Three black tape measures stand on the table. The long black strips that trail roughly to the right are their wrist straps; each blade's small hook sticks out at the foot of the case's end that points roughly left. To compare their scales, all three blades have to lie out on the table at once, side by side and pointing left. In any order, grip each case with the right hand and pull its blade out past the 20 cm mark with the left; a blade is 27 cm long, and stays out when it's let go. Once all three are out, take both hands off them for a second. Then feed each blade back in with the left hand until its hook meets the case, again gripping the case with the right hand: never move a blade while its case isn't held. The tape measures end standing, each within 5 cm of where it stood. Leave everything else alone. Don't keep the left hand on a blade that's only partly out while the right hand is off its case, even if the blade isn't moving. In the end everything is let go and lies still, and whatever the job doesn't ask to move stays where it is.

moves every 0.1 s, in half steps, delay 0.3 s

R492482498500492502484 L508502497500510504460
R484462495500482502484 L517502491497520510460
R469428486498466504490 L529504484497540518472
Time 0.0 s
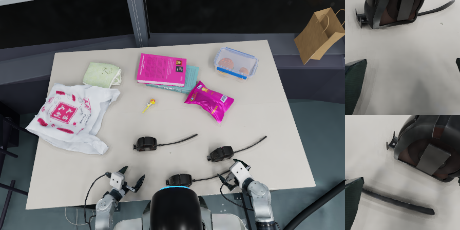C564 R557729303450559564576494564084e578700228 L464734300551533579586477454084e449712217

R457402479496456504500 L537504478497552524491
R456392469494450502500 L544504475496558526500
R458392465494448500500 L542506473494558528500
R459416455494450496500 L544504471494560528500
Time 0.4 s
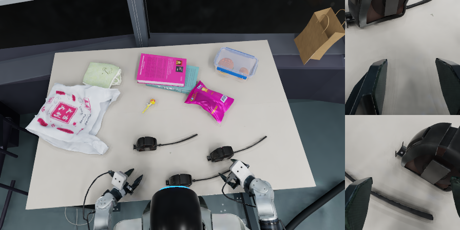C564 R554722302443559556568495574068e581697230 L468734298560538570579482442043e445710219

R457434449495450492500 L542506469494562528500
R447498453489454491500 L540508468492560528500
R438550464483456491500 L538510466490560527500
R430584470481454491500 L538510466490562527500
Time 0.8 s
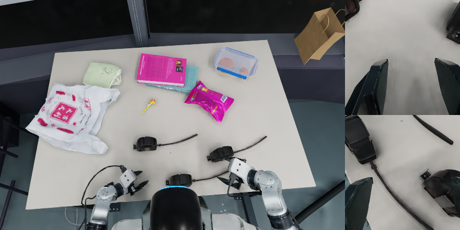C564 R546706296430563534541497591067e587688238 L475735294574551544555492417043e437706227

R430594474485454489500e505470576 L538510464490562529500
R438564494497462492500e499478576 L533496488501546524500
R447536513506474496500 L526484508507530516500
R469518512504488500500 L511488511505514508500
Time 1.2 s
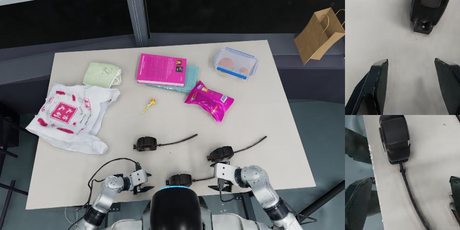C564 R534712290428569508512502599067e588684246 L483735289576564513521495402043e431703239

R490516501 L502494506504504504500
R504510498 L496500502
R504502504 L496498506
R502500506 L495496510
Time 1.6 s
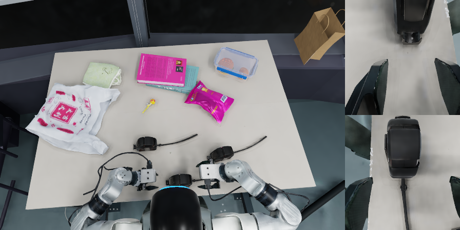C564 R525718291429570498496499600067e588682256 L488733289572570500503498400043e431702249

R502500506 L495496510
R502500504 L496496508
L498498506
L498498504
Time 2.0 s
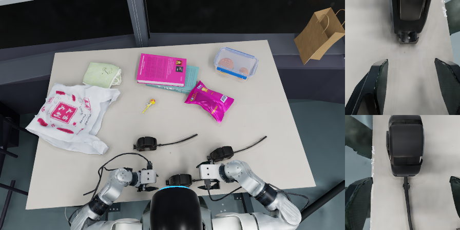C564 R526719291429571497496500600067e588682256 L488734288571570500503497400043e431702249

hold
hold
hold
R485518489498498498500 L510502495
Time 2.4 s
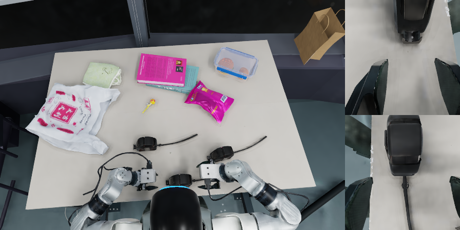C564 R526719291429571497497500600067e588683257 L487733289571570501503499400043e431702249

R469536480494496496500 L523504489
R455552477494492494500 L531514488500498502500
R455564477497492490500 L533526490498496504500
R459558485499494492500 L530532494
R462548492500494494500 L528532496498496502500
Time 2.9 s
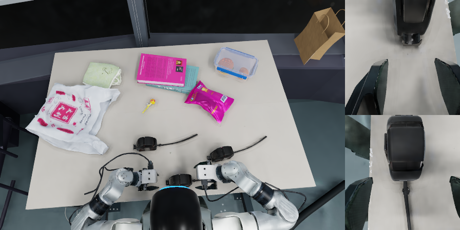C564 R522721291430571497496500600067e587685259 L489733289571571502504499400043e431703249

R466526498500496500500 L524526497
R470512502500498504500 L520522499
R482502501500498504460 L516512499498498498500
R492500500500498502460 L516506499
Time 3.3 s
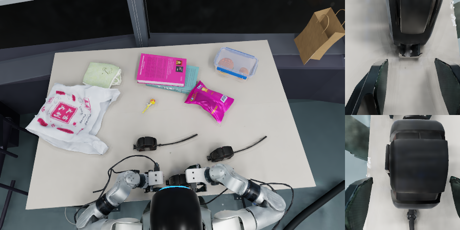C564 R514730289431572495492500600067e583693264 L494738288570572504506499400043e434706251

R498500498500498500460 L512502499498500496460
R498500498502498500460 L508502497498500498460
R498500498502498500460 L504502496500500498472
R498500498500498500460 L504502498500500498479
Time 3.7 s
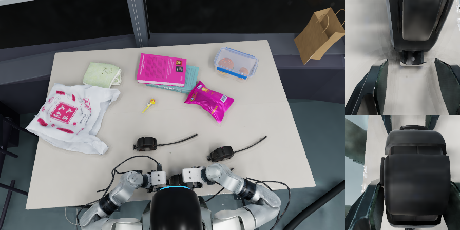C564 R511730290430571494492501600043e581696266 L496740289570571505508499400035e435708252

L504502498500500498479
L504502498500500498479
R499498490 L484496493502498498490
R499496484502496500490 L465490488504496498490
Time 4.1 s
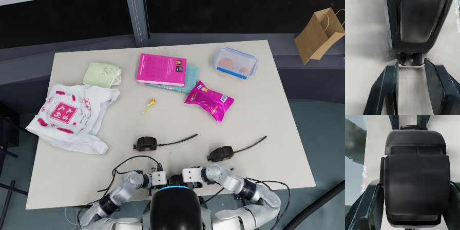C564 R511730290430571494492500600043e581696266 L497740289570571504508499400022e435708251

R500496474502494500490 L419482481506496498490
R502496474502494500490 L387476481510496499490
R501496476 L371478484510496501490
R501496480500494500490 L370480488510496501490
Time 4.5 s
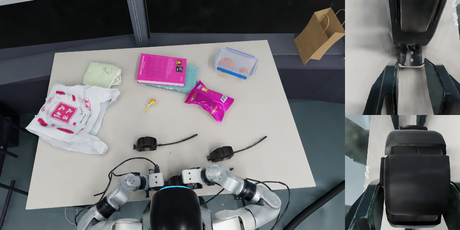C564 R511730288430571494491500600043e581696266 L492740287570571506509500400022e433705246

R503498486e508484499 L372482488508496500490
R503500488e506484500 L369486486506496500490
R503500490 L367492476500498498490
R500500492 L368502462492496496490e494480500
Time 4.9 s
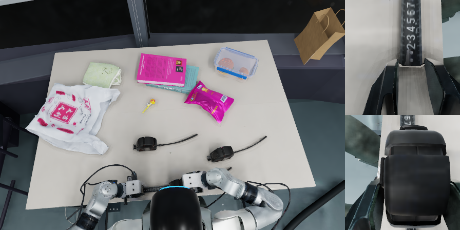C564 R512730285430571492489499599044e582695264 L471739281569572508512500401022e429695232

R500500492 L398506466492498494490e491482513
R500500494 L428506473492500496490
L463504486494500496515
L480498495498502498515
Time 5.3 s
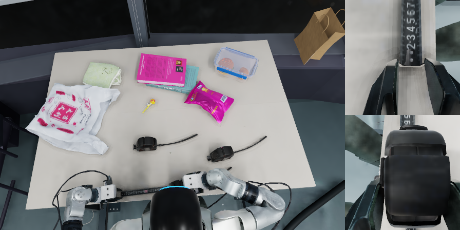C564 R512730284430571492487499599043e583693264 L449739277569571510513500401022e428692228

R500498498500500500522 L500472506502502496512e487462509
R500498498500500500522 L513444523510500495500e486442507
R508480500500500504519 L560444530508498495507
R516460503500498506500 L604456539506498496507
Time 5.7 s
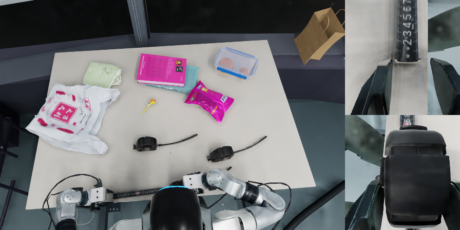C564 R512730284430571491487500599044e583693264 L442739274570571507512498401035e427690230

R535432510502496506500e525430480 L636478537496498498500
R547412515505494508500e526406470 L650496531488494495500
R572430535504496500500 L650506531484494497500
R587454555506498492500 L647514527478494501500
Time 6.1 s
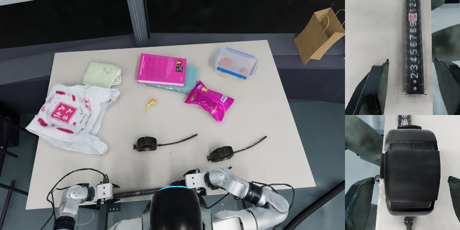C564 R515727285430571492488499599064e585689262 L453732279570571509511501401042e425681232

R604486565501500484500 L639522527480496505500
R614508561497500478500 L633534516475498510500
R617518559493502478500 L621536524481498517500
R617520557491502477500 L616534535487496519500
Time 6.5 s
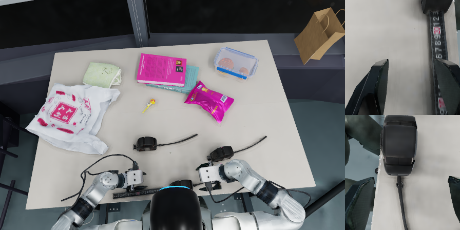C564 R528717289432573491485499599064e588676258 L480729291572569511513503401042e426684246

R610512561493502480500 L607536547489488519500
R608506565495500482500 L609532559493486516500
R606500565497500482500 L610520569497486512500
R608500561495502482500 L607514579501486510500
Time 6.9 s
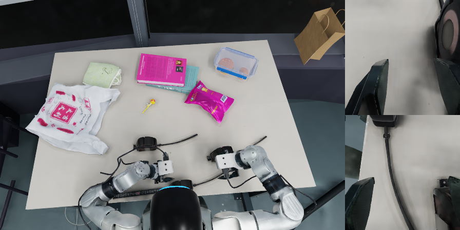C564 R546718300441580488484503599064e587676261 L506732298569571508513499401042e439701269

R577500547497502492500 L583494557502492500500
R552504537500502502500 L558476532501500490500
R531512514 L529474512503502488500
R520506505 L518478505502504492500
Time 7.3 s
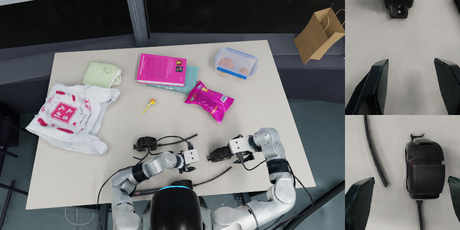C564 R560715314449585490481500598064e583674271 L527734309566574511519499402042e460704283

R518508495496506498500 L508484504
R508500502 L506488502
R504496506 L506488502
R503496508 L506488502
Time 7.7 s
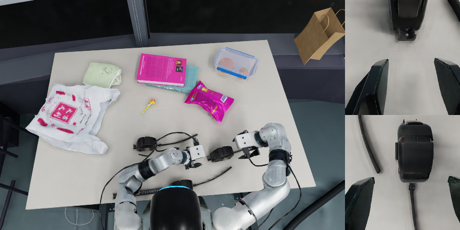C564 R565716317448584489480501598064e579669278 L532732312568572512519498402042e465703285

R504498504 L504490502
R502498504 L502494500
hold
hold
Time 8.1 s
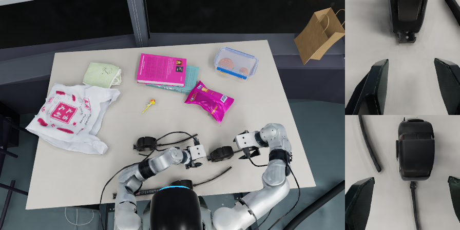C564 R565716317448585489481501598064e578669279 L532731312569572512518499402042e465703285

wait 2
R488516507502500498500 L508510504500498502500
R477532513 L515522509502496502500
R468550506502494498500 L523534515504494504500
R466560496500492496500 L525538518504492504500
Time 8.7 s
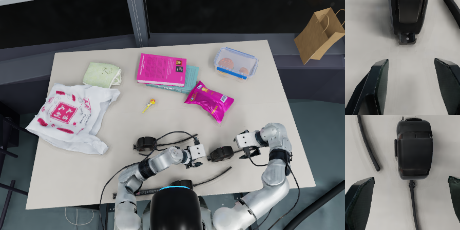C564 R565716318448585490482500598064e578669279 L533731312569571512518499402042e466703285

R471558490498492496500 L523540513500492504500
R473552488498492498500 L521538511500494502500
R479538491 L518532505
R485524491498496502500 L518526503
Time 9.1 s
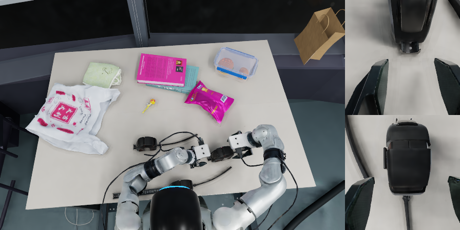C564 R560723319449585490480499598064e577671280 L537735314568572515521500402042e470704285

R492512494496498502460 L514518499498498500500
R496508494498498500460 L512512495498500498500
R500502498500500500460 L506506494498500498460
R500500498500500500460 L502506496498500500460
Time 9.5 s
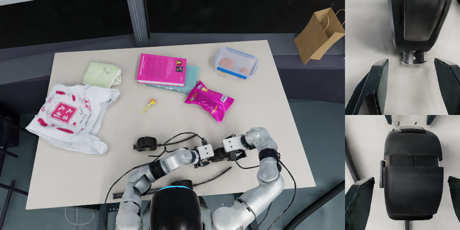C564 R556729318449585488477500597058e577673281 L541739315568572516522500403042e473705284

R500500496500500500460 L500508496498500500472
R500500498500500500460 L500508498500500500478
L500506498500500500478
L500508498500500500479
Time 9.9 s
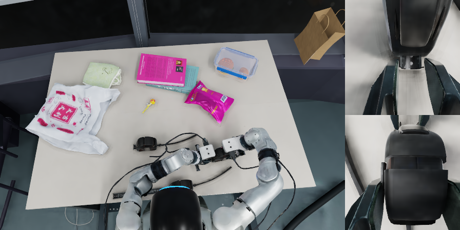C564 R556730318449585488477501597043e576673282 L542739315569571515522499403022e474705284

R500500502 L481502491
R502498504 L461498486500502500490
R501496508 L422488469498506498490
R501496510 L396482459498510496490
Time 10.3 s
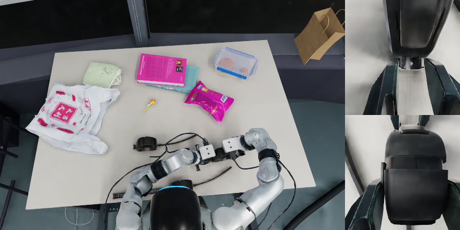C564 R556730318449585488478500597043e576673281 L542739315569570516522499403022e473705284

R501496512 L376484460498508496490
R501496512 L382478461502508494490
R501498510 L384480467502506494490
R500498508 L384482471502506496490
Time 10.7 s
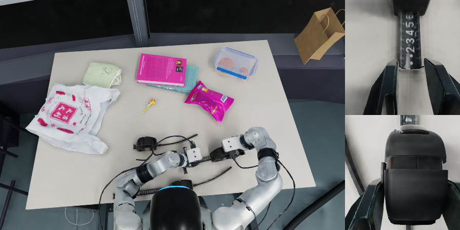C564 R556730318449585486477501597043e576674282 L527739311569571515522499402022e460707280

R500500508 L387480475504506494490
R500500508 L381480483506504496490
R500500508 L413486489504502496490
R500500508 L438494500504498498490
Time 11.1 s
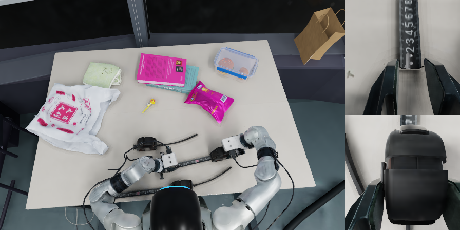C564 R556730318449585485476502597043e575675283 L503739306569571514521499402022e440703269

R500500508 L474498506502496498515
R500500508 L484502507500494502515
R500500508502502500522 L492494505500494502512
R500500506502502500522 L496486500
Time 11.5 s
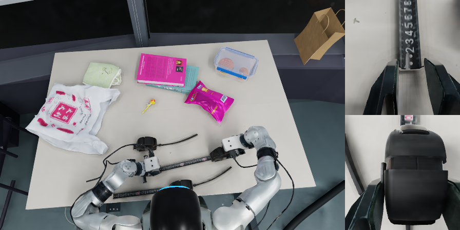C564 R556730318449585485476502597043e575675283 L490738302571570513520498402023e431698259

R513474509502502502519 L496466500498498498500
R526450504498500504500e498484502 L490454501
R512418505498502504507 L471458514496496502507
R492400505496502502507 L455468521498494504507
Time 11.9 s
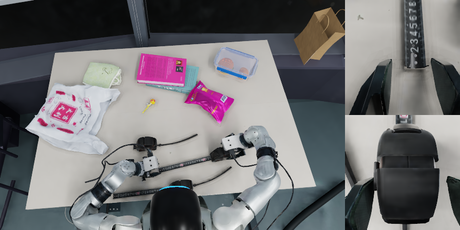C564 R556729319449585487477501597063e575674283 L489737303570570515522499402035e430697258

R434436496496504500500 L444484529498492506500
R382480495498506498500 L442492530500490506500
R360506495498510500500 L444494531500490506500
R362506501500514504500 L440494530501490508500
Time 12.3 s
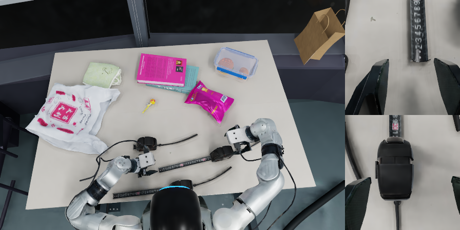C564 R556714323446584490479498598071e575667283 L484731305569571515523497403041e429693259

R359500509501516508500 L440494530501490508500
R351490513501516512500 L440494530501492508500
R347488517503516512500 L440494530501490508500
R349490519503518512500e437512546 L440494530500490508500
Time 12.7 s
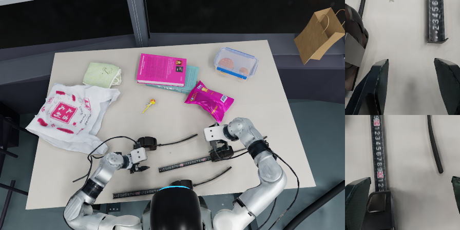C564 R533713324444583496486495599071e572660283 L476731309566573516528496404042e428691259

R348502521505516510500e425526549 L440494528500490508500
R352512527505516510500 L438494528500490508500
R391514519506506502500 L452492525502492504500
R426518503504496498500 L466488524504494502500
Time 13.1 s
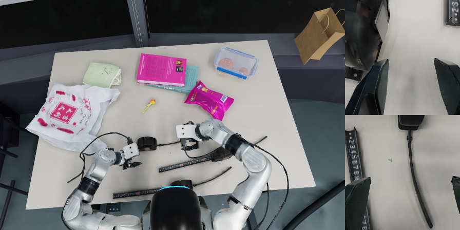C564 R506713327440580503495493600071e562660291 L467731313563576518532497405042e428690259

R470510502 L481488517
R486502499 L487490509
R498496502 L492492503
R496496500 L492492503
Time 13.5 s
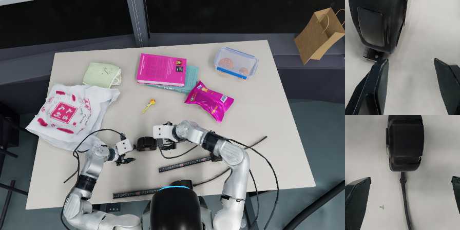C564 R488717328439579506497491600071e549665296 L461731317561577520535498406042e428689260

R496496500 L492492503
R496496500 L492492503
R498496498 L494494504
R498496498 L496496504
R498496498 L496496502
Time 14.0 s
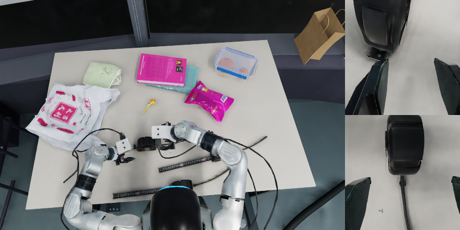C564 R487717329439579506498491600071e548665297 L461730317560577521535498406042e428689261

L498498502
hold
hold
hold
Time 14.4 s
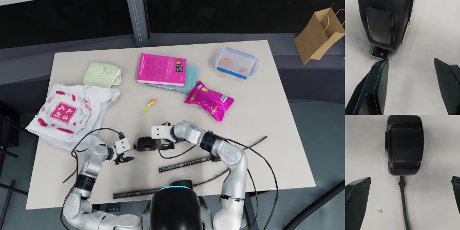C564 R487717329439579506497490599071e548665297 L460730317560577522535499407042e428689260

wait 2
R482512501504502500500
R462524498506502500500
R454542505508502500500
R455554513508502499500
R467552522510504499500
R471548516508500499500
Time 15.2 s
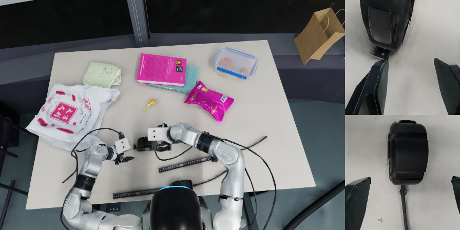C564 R482719328439579507496488599071e545667297 L460730318560577522535499407042e428689261

R486536507502500500500
R488524493498498500500
R497514492498498500460
R498512494498498498460
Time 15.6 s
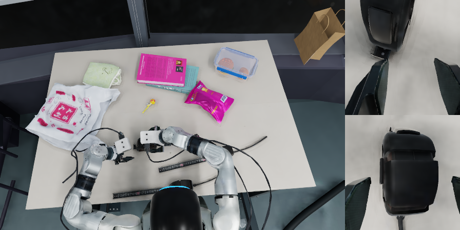C564 R475727329439578510496484599071e538673298 L460730318560577522536499407042e428689261

R500510496498500498460
R502510498498500498460
R500510498500500498460
R500510498500500498460
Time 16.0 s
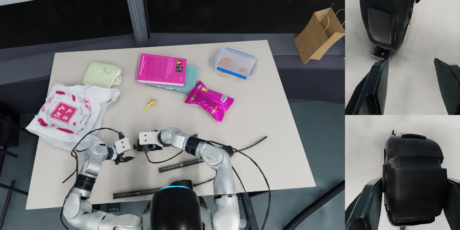C564 R474728329438578509495484599047e536674298 L460730318560577522536499407042e428689261

R510512495500484496490
R522514493500468492490 L500498500500498498500
R535516492501454488490 L502496500500496498500
R544516497501448486490 L502494500500494498500
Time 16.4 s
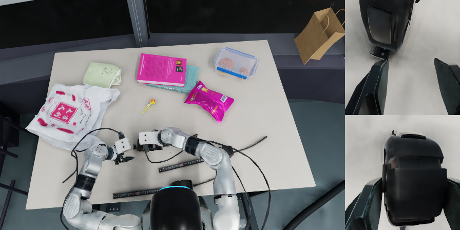C564 R474728329438578509494484599047e536674298 L460730318560577522536499407042e428689261

R540512498500460494490 L500496498
R536506500498476504490 L496500496500496500500
R530506504498492502490 L496500496
R524506505 L498498498
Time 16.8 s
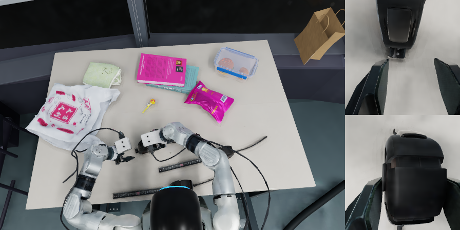C564 R476728327439579493468484593047e535676297 L460729318560577523537498407042e428689260

R518508505 L498498498
R516508507498504496490
R516508507
R514508505
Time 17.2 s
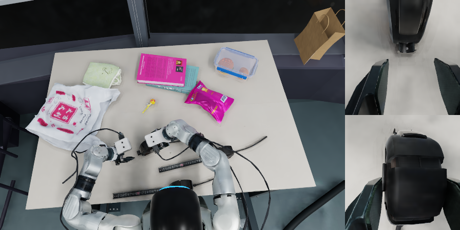C564 R478728326437577487460483590047e536678297 L460730317560577523538498408042e428688260

R512508505
R510508505
R508508502
R508506502
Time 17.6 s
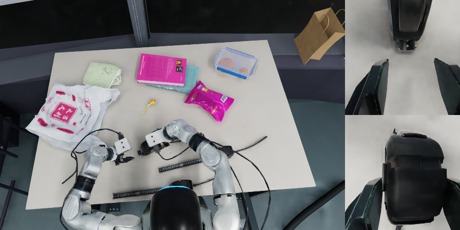C564 R479728326438577487460483590047e536678297 L460729317560577524539498408042e428688260

R506504502 L504518504500500504500
R502502502 L505536508500498506500
L513550511500498506500
R504502502 L515552513500498506500
R504502502 L519542513
R504502502 L519534511
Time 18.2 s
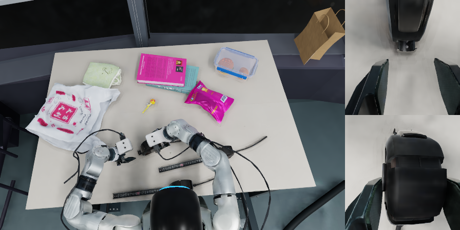C564 R479728326438577487461483590047e536678297 L461732318559577524539499408042e428690260

R504502502 L517518509500502500500
R504502502 L516510507500502498500
R504502502 L510504505500502498460
R504502502 L508502504500502500460
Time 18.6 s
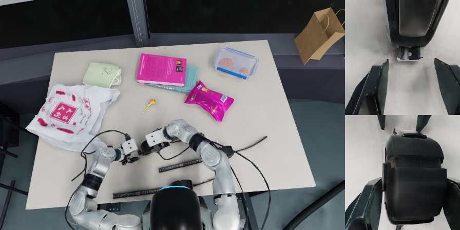C564 R479728326438577487461483590047e536678297 L465739319558577524540499408042e430694262

R504502502 L504500504502502500473
R504502502 L506500500500502500478
R502502500 L506500500500502500478
R502502500 L504502500500502500478
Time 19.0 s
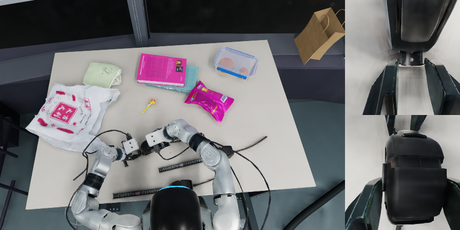C564 R479728326438577487461484591047e536678297 L465740320559577524540498408023e431695263

R502502500 L486498493
R504502500 L467494486502502498490
R504502500 L426494467498504508490
R502502500 L397494453493504520490
R502504500 L381498447486502527490
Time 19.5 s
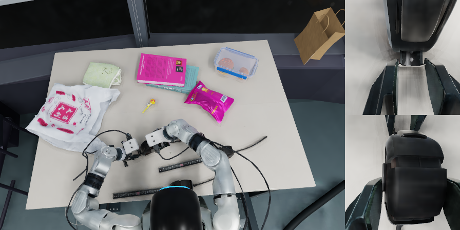C564 R479728326438577487461484591047e536678297 L464740320559577524540498408023e431694262

R502504500 L375502444484500531490
L369506444484498533490
L365508440484496537490
L362508437484494531490
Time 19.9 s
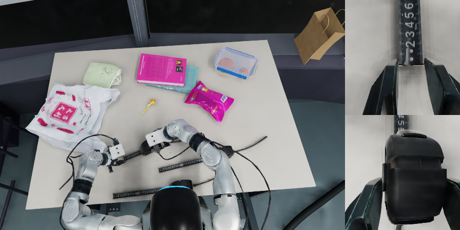C564 R479728326438577487461484591047e536678297 L448739313552583520537499407023e427689257

L358506435486492525490
L387508445489492515490
L413508454491492511490
L446506471494492508514
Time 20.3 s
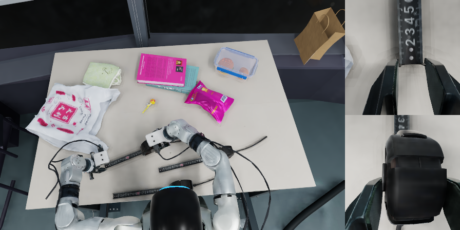C564 R479728326438577487461484591047e536678297 L428738304537592513536499407023e425684253

L467504484496494504514
R504502502500500498524 L479494487496496502512
R504502502500500498524 L484484493
R522468497496498500522 L483470491500498500500
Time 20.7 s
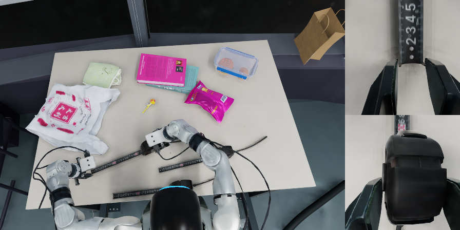C564 R479728326438577487461484591047e536678297 L416739299533594512538498407029e425684253

R531426486494492506506 L477456491
R533418492496492508500 L480462493502498500472
R526430504502496506500 L482472497502498502472
R506456504502496506500 L486486497502496502484e500482504
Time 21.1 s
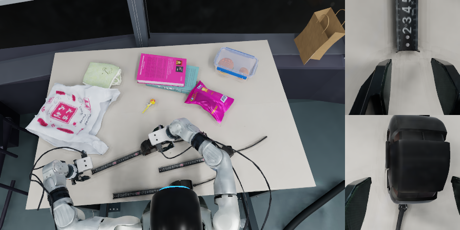C564 R485727328441580488462486592071e539676298 L414736297533594511538497407036e425684254

R492472498502496506500 L490494495e500484502
R482484493500496506500 L492498494
R482486495502496506500 L494502494
R482486495502496506500 L492498496
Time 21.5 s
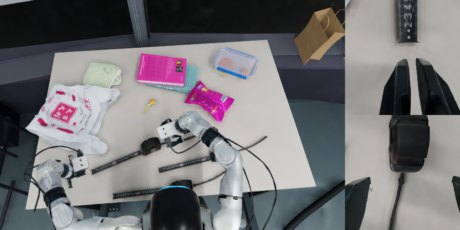C564 R492718330441580488462486592072e545669298 L412732297532594512537499407006e425681254

R482484495501496508500 L492498496
R486488495502496506500 L494498498
R490492495 L496500498
R496496500 L496500498
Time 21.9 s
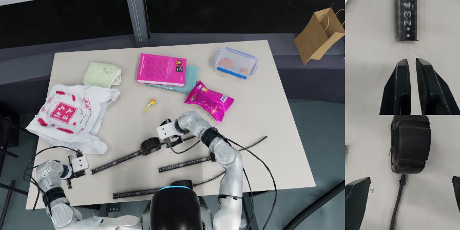C564 R491717329441580487462486591072e545669298 L412732297532594512538498407006e425680254

hold
hold
hold
hold
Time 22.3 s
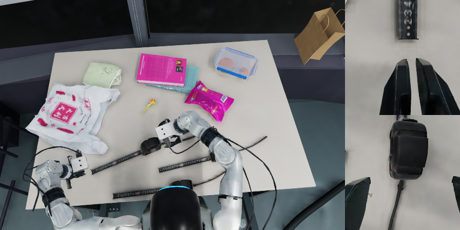C564 R490716329439578487461485591072e545669298 L412732297532594512539499408006e425680254

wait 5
R478526499502502500500 L498510500
R458552499504504500500 L496518498498500502500
R452568501504506498500 L496528498
R464568506504508496500 L498532498
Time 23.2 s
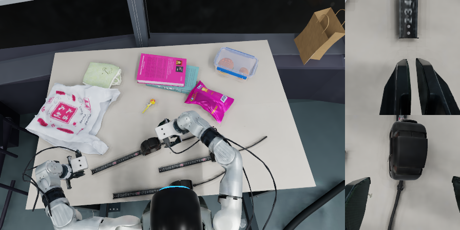C564 R489716329439578487461484591072e544670298 L411732297532594512539498408006e425680254

R480550501500504496500 L502532502
R487534491498498498500 L506530504
R500518496498498496460 L514520507500504500500
R504512498500500496460 L519510509502506498500
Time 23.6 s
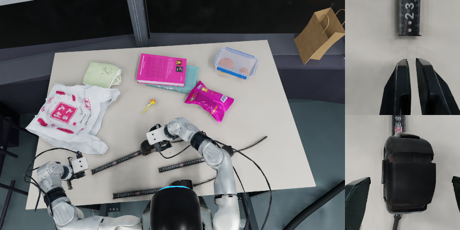C564 R479725327438577488462484591072e537676298 L411736297532594512540498408006e425682255

R508510500500500496460 L520506507
R508510500500500496460 L514504503
R508508500500500496460 L539502514
R510508501500500496460 L567500526502504496500
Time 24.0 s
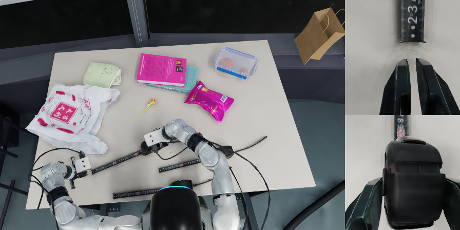C564 R478728326438577486461485591047e535678297 L412739298532594512539499408006e426684255

R510508503 L608498539505502484500
R510508503 L635496548508500472500e500490504
R508506500 L649496553510498467500e503504514
R508506502 L649496555512498467500
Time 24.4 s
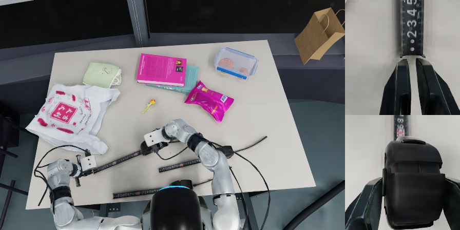C564 R478728326438577486461485591047e535678297 L419739301532594512538499407006e425682254

R508506502 L653502556512500465500
R506506502 L652500562514500465500
R506504502 L635504552509502477500
R506504502 L615506545507502488500
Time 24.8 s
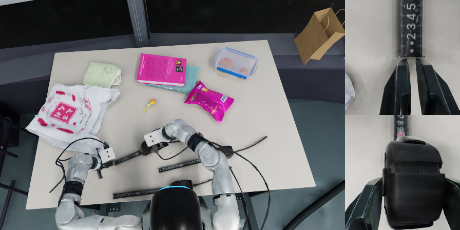C564 R478728326438577486461484591047e535678297 L442739310546587519540499408006e426683256

R506506500 L584498533504504494500
R506506500 L559492524504504494500
R506504500 L533492512504506494500
R506504500 L526492508504506494500
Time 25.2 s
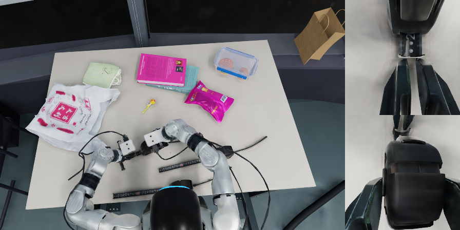C564 R478728326438577486461484591047e535678297 L463740319557579523541498409006e429690263

R506504500 L520492507504506496500
R506504502 L518490507504506496500
R506506502 L518490507506506496500
R506506502 L518490505506504496500
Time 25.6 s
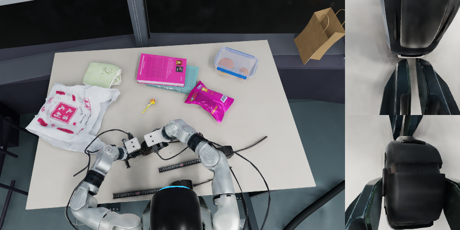C564 R478728326438577486461484591047e535678297 L466741321558578523541497409006e431692265

R506504502 L514490505506504496500
R506506500 L512492505
R506506500 L512492503
R506506500 L510494503
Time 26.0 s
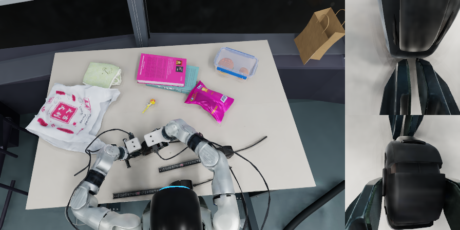C564 R478728326438577486460484590047e535678297 L467741321558578523540497408006e431692266

R504506500 L510494503
R504506500 L508494502
R504506500 L500480496
R504506500 L491464491502504494500
R504506500500502498524 L483462489502502494500
R504506500500502498524 L477480487
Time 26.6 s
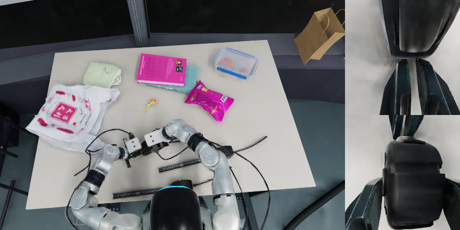C564 R478728326438577486460484590047e535678297 L467740321558578523540498408006e431692265

R518482495498500500520 L467486482496496500500
R523446489496494506500 L465478480
R555420481492494503500 L486480475496500498500
R576408475490494501500 L510486473498504496500
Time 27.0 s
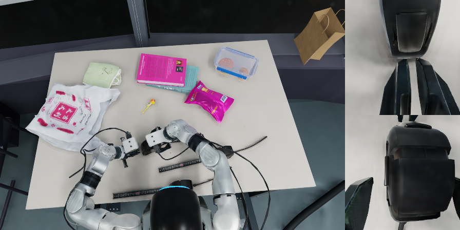C564 R481730327441580488462486591068e537677297 L466734320561575524537500407006e429689263

R602426470490496495500 L522498467498504496500
R611456463491496491500 L520502467498502500500
R626478472495502488500 L524506467498504500500
R626486478497502486500 L524508467496504500500
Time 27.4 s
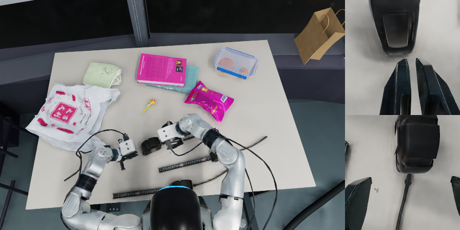C564 R495718327442580487463488592069e549668297 L466730316564574522534500406006e427687260

R627488484499502486500e571498456 L526510466496502500500
R631488488499504486500e563504456 L526510468496502500500
R629484490501504488500 L528512466496504500500
R629478494503504490500 L528512468494504500500
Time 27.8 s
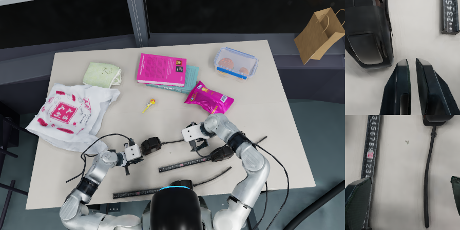C564 R520714324448585486467496594069e565663290 L472730311566572520529501404006e427686258

R635488494503508490500 L530514466494504500500
R640494497503510490500 L532516464494504500500
R606502499502508496500 L522516469492502501500
R572508502504506500500 L513516477492500501500
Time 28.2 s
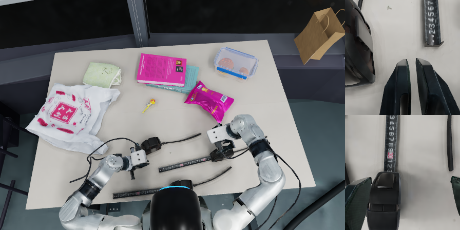C564 R545713322456589487473500596069e574663283 L479730307569570518524502403006e426686257

R528500508506502506500 L501516484492498503500
R501494508506498506500 L497514490494498504500
R492492507504498506500 L493514492492496503500
R492494505504500504500 L490514493494496504500
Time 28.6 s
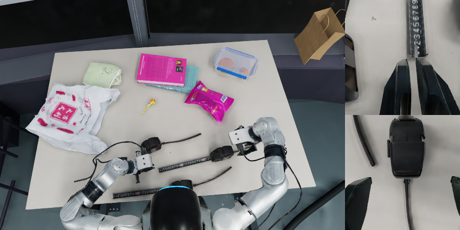C564 R564715320460591488478503598069e577666280 L484730303570570516521501402006e427687257

R492494505504500504500 L492512494494496504500
R492494503 L492512494494498502500
R494494504 L492512494494498502500
R496494504 L494508496
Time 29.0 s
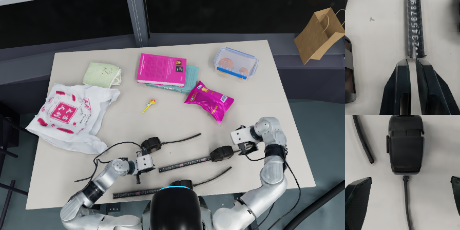C564 R565715321459591489478502598069e576667281 L484730303570570516521501402006e427688257

R498496502 L496504498
L496502500
hold
hold
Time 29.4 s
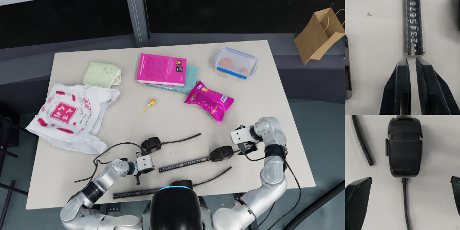C564 R564714321458590489478502598069e576667281 L483732302569571515522499402006e427688257

hold
hold
R486530495502498500500 L498508498498500502500
R473560488502496498500 L498518496
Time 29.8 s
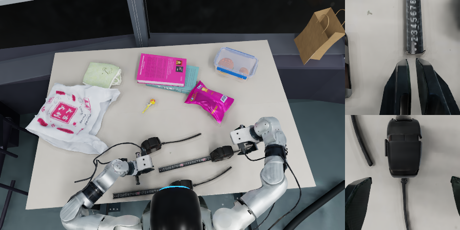C564 R564714321458590489478501598069e577667281 L483732302569571515522499403006e427688257

R469580482500494496500 L496528494496498502500
R471582480498496496500 L498532494
R479562487496498498500 L500528496496500500500
R483544487494498500500 L504526496
R495524492494500498460 L508520497494500500500
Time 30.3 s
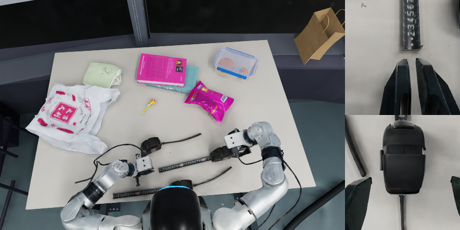C564 R559723320457590491476498597069e577668280 L483735301569571513523496403006e427689257

R500514492496500498460 L514514497494500498500
R502510494496498498460 L514508501
R500508500500500498460 L512500505
R500506500500500498460 L542504509494500502500
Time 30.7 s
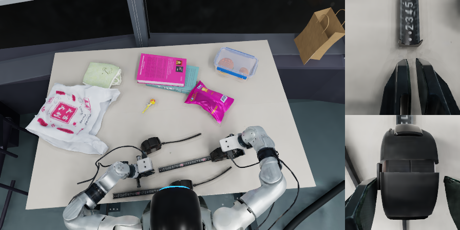C564 R556728319457590490476500597050e577670281 L483739300569571511524492403006e428691257

R502506500500500498460 L574510509486498501500
R502506500 L615514515482498503500
R502506500 L631518520480498505500
R502506500 L638516533488496507500
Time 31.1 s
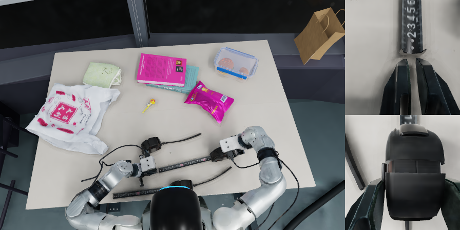C564 R556729318457590489475500597043e577670281 L488740301570571510524490404006e431694261

R502506500 L630518542493494510500
R502506500 L635514548501494508500
R500504500 L635516554503494508500
R500504500 L613516553505494508500
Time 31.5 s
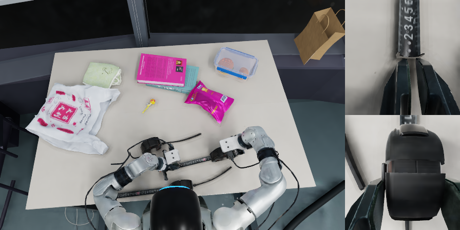C564 R556729318457590489475500597043e577670281 L513741306570572505525482405006e447703276

R500504500 L597514546506496506500
R500504500 L569498520504502500500
R500504500 L548484499504508496500
R500504500 L525484492504508496500
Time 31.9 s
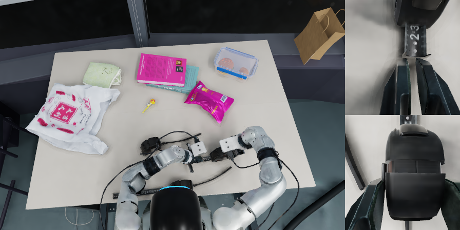C564 R556729318457590489475500597043e577670281 L537741314570572506527482405006e469703286

R500504500 L518486493504506496500
R500504500 L518486493504506496500
R500504500 L518486493504506496500
R500504500 L518486495504506498500
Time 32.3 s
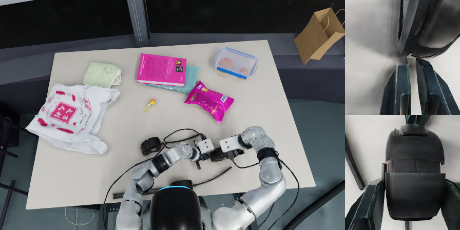C564 R556729318457590489475500597043e577670281 L542742316570571506527482405006e476701287

R500504500 L518486493504506496500
R500504500 L514488495504506496500
R500504500 L514488497504506496500
R500504500 L512490497504504496500
R500504500 L510490497
R500504500 L510490499
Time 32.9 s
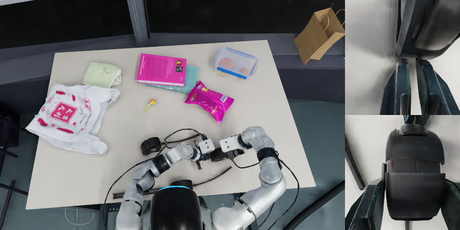C564 R556729318457590489475500597043e577670281 L543741316569572506526482405006e477701287

R500504500 L503474488502504494500
R500504500 L497458480500506492500
R500504500500502500522 L482444469501506490500
R500504500500502500522 L460450467498504494500
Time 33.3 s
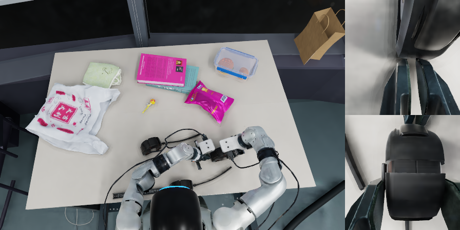C564 R556729318457590489475500597043e577670281 L543741316569572506526484405006e476701287

R508488500498500500519 L413460454500504502500
R514472495494498500500 L383462443502506504500
R526442498 L362470435504506504500
R530418504500500504500 L364474435504508502500
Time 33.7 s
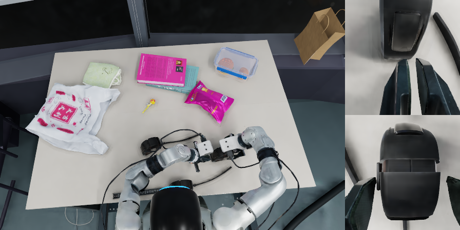C564 R556729319457590490476499597063e577670280 L540731311574567505520484403006e469701286

R501426484497500510500 L361484441506508504500
R466444464495500516500 L363488443508510504500
R441468446495502518500 L363490453512510505500
R429486444495500518500 L366488464518512503500
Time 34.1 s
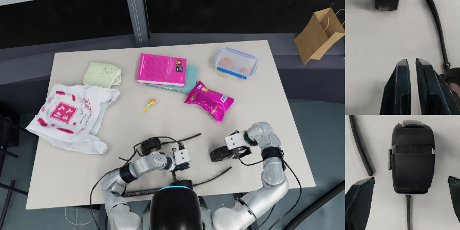C564 R560720318457590488476501597064e578667279 L516726302573568504518487402006e448700278

R428494439497502518500 L359494477518506505500
R424494437497504518500 L361490485520504503500
R420494435497506520500 L361488487520502501500
R420496433495506520500 L356484489520500501500
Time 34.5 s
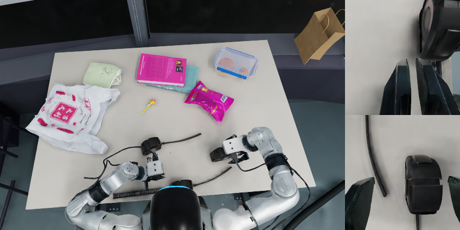C564 R552714311449585488477500597064e581662271 L491726292572570503513491401006e429690259

R422502431495508520500 L359492487519502509500e502488430
R420508429495506518500 L356500491521504521500e504524440
R422516429495506518500 L359530453499502520500
R424524429495506518500 L363552413477500511500
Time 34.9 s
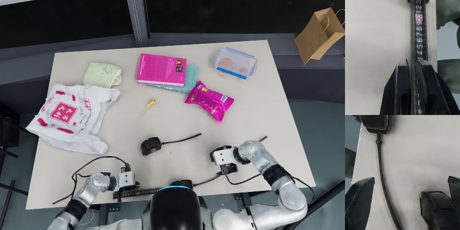C564 R540713300440579490482498598064e584660264 L467727284572569504512493401006e424675240

R446526441493504512500 L389536441488496499500
R465522454494502508500 L409518476502494496500
R486514475494500504500 L446506495504494498500e497506516
R493508484 L470504492498492498500e497490510
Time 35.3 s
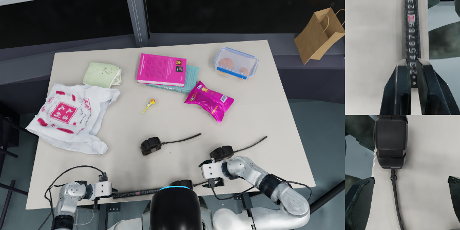C564 R527716290432573493487497599064e585660261 L446731277569572505510497401006e425681231

R497504490 L485504489492496501500
R499504490 L488502495494494502500
R499502490 L488502495494494502500
R499502490 L488500495494494502500
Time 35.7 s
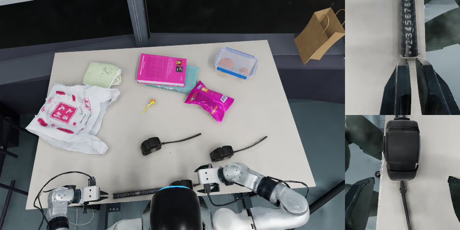C564 R524718287430571493489499599064e585661261 L439732275571570507509501400006e425684233

R499502492 L490500499496494502500
R498502494 L494502498
R498500496
hold
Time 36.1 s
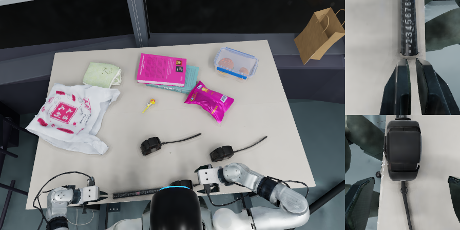C564 R524718286430571492489500599064e585661261 L438732275571570507510500401006e425684233

hold
hold
hold
R478524501504504498500 L498508496498502502500
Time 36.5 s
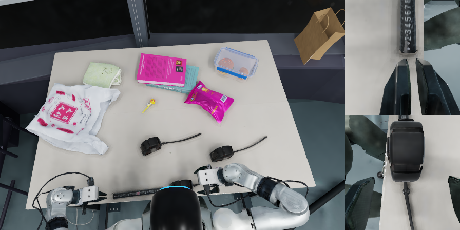C564 R524718286430571491488500599064e585661262 L438732275571570507512498401006e425684233

R454548501508506499500 L497518490496502502500
R442560498506506498500 L497528488494502502500
R448558503504508498500 L497534486494504502500e499504514
R464540498500504498500 L501534490496504502500e497502516
R479526491496498498500 L502530494
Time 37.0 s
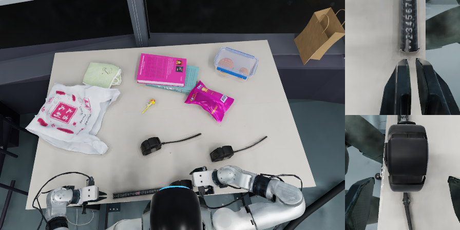C564 R519723285430571493489498599064e583663267 L437733275570571507512498401006e425684233

R494512496496500498460 L512522503502500498500
R498506498496500500460 L516516507504500498500
R502502502498502500460 L514510505
R502502500498500500460 L514504503e497490510
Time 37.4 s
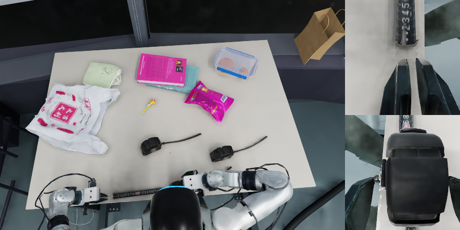C564 R512730284430571492488498599058e580668276 L437738274570571505511497401006e425685235

R502502500498500500460 L542500509504504498500e496470508
R504500500498500500460 L573496519510504499500
L621498514508504495500
L646498511506504498500
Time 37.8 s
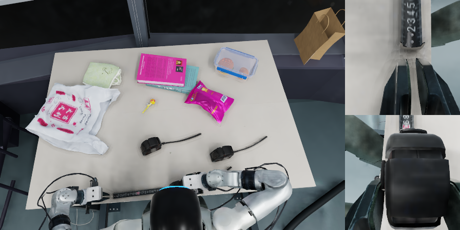C564 R512730284430571492488499599044e580669277 L439739275569572507512498401006e425684236

L663504494498504498500
L668508478490504497500
L666512478486504497500
L664514480484506501500
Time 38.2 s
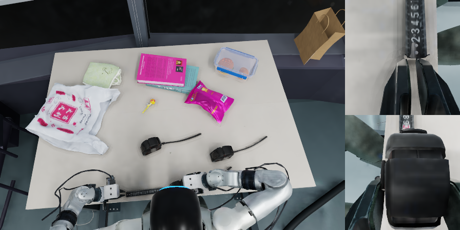C564 R512730284430571492488499599044e580669277 L457739278570571510512502401006e424678238

L643516483486508503500
L618518479489508509500
L578510495496504506500
L549496515504500502500
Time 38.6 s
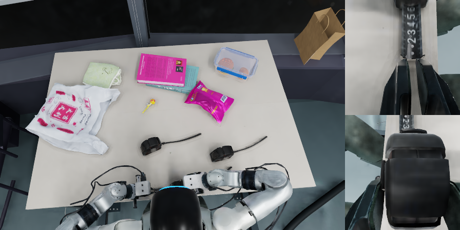C564 R512730284430571492488500599044e580669277 L486739281571569508512499401006e425688243

L523494513
L516492507
L512492497502504496500
L512492497502504496500
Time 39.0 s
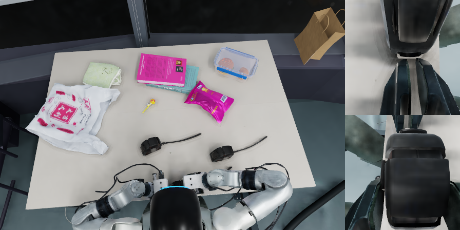C564 R512730284430571492488500599044e580669277 L498740282569572507512497401006e431701252

L512492497502504496500
L512492499504504496500
L512492499504504496500
L510494499
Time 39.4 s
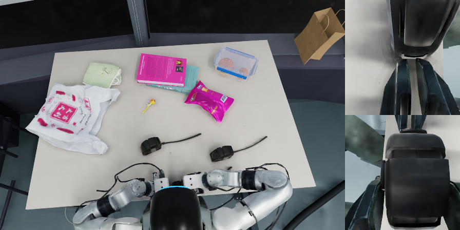C564 R512730284430571492488500599044e580669277 L499740283569572507513497401006e432702253

L508494499
L506494498
L506496498
L496478500500502494500
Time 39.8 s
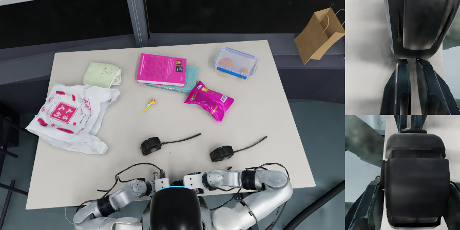C564 R512730284430571492488500599044e580669277 L499740283569572507513498401006e432702253

L486462499502502494500
R498500500502500500522 L476454499502502494500
R498500500500500500522 L466466500
R518478493498496500519 L458460503498496500500
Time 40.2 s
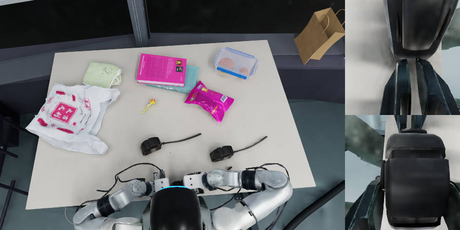C564 R512730284430571492488500599044e580668276 L500738283571570507511499401006e431701253

R535454486496492502500 L456450505500496500500
R557432488496492502500 L451450509504496502500
R563426484494488504500 L453450513508498502500e480420471
R548442501500496502500 L452476501500496506500e486426469
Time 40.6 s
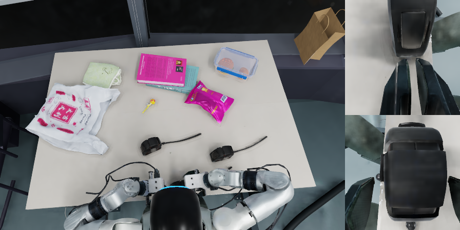C564 R515728284431572492489500599064e581667274 L495730282573568507509500400006e427694249

R531460518508502502500 L452496493492494507500
R515482521506506500500 L466504496492492505500
R505490512 L478502507498494506500
R500496506 L485502511500494506500
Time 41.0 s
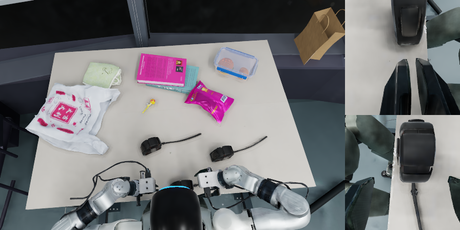C564 R525718283431571489487502599064e585661259 L488723281572569507509501400006e424683244

R500498504 L486508507498494506500
R500498506 L486508507496494506500
R498498504 L486508507496496506500
R498498504 L488506505496496506500
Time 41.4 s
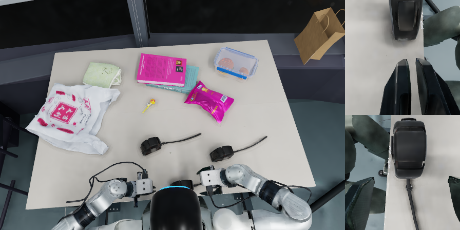C564 R526716285431572492489501599064e585660257 L486723280572569507509500400006e424681241

L494506500
L496504500
hold
hold
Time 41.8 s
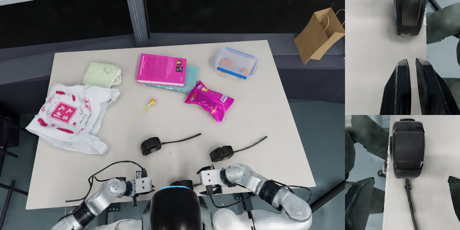C564 R526716285431571492489500599064e585660257 L485724281571570507511499401006e424680242

hold
hold
L500500500502500500540
L500500500502500500540
L500498502502500500526
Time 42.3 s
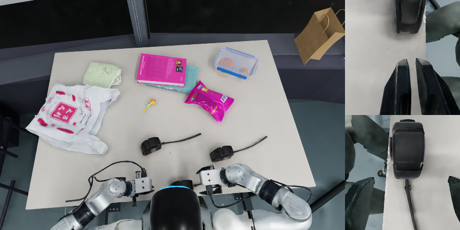C564 R526716285430571492488500599064e585660258 L485724281570571507511498401006e424680242

L502498502502500498507
hold
hold
hold
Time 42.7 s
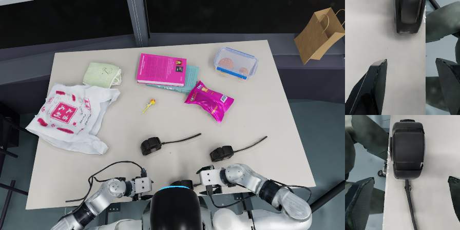C564 R526716285430571492488500599064e585660258 L484724281570571507512498401045e424680241

hold
hold
hold
hold
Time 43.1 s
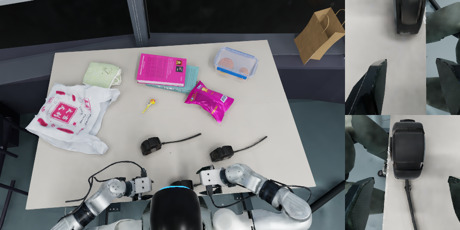C564 R526716285430571492488500599064e585660258 L485724281571570507511498401045e424680241

hold
hold
hold
hold
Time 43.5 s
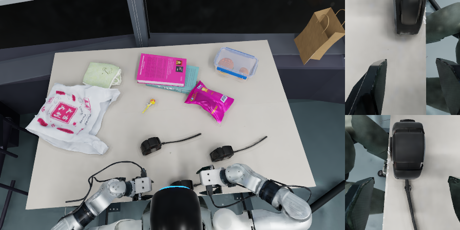C564 R526716285430571492488500599064e585660258 L485724281571570507512498401045e424680241

hold
hold
hold
hold
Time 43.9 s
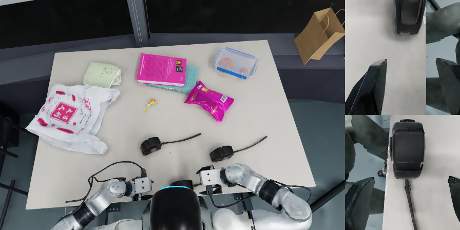C564 R526716285430571492488500599064e585660258 L485724281571570507512498401045e424680241

hold
hold
hold
hold
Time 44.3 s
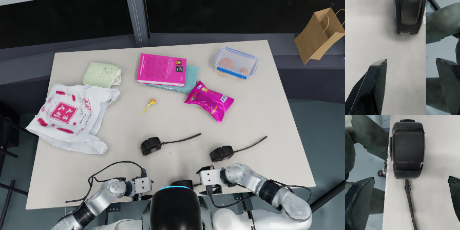C564 R526716285430571492488500599064e585660258 L485724281571570507512498401045e424680241

done
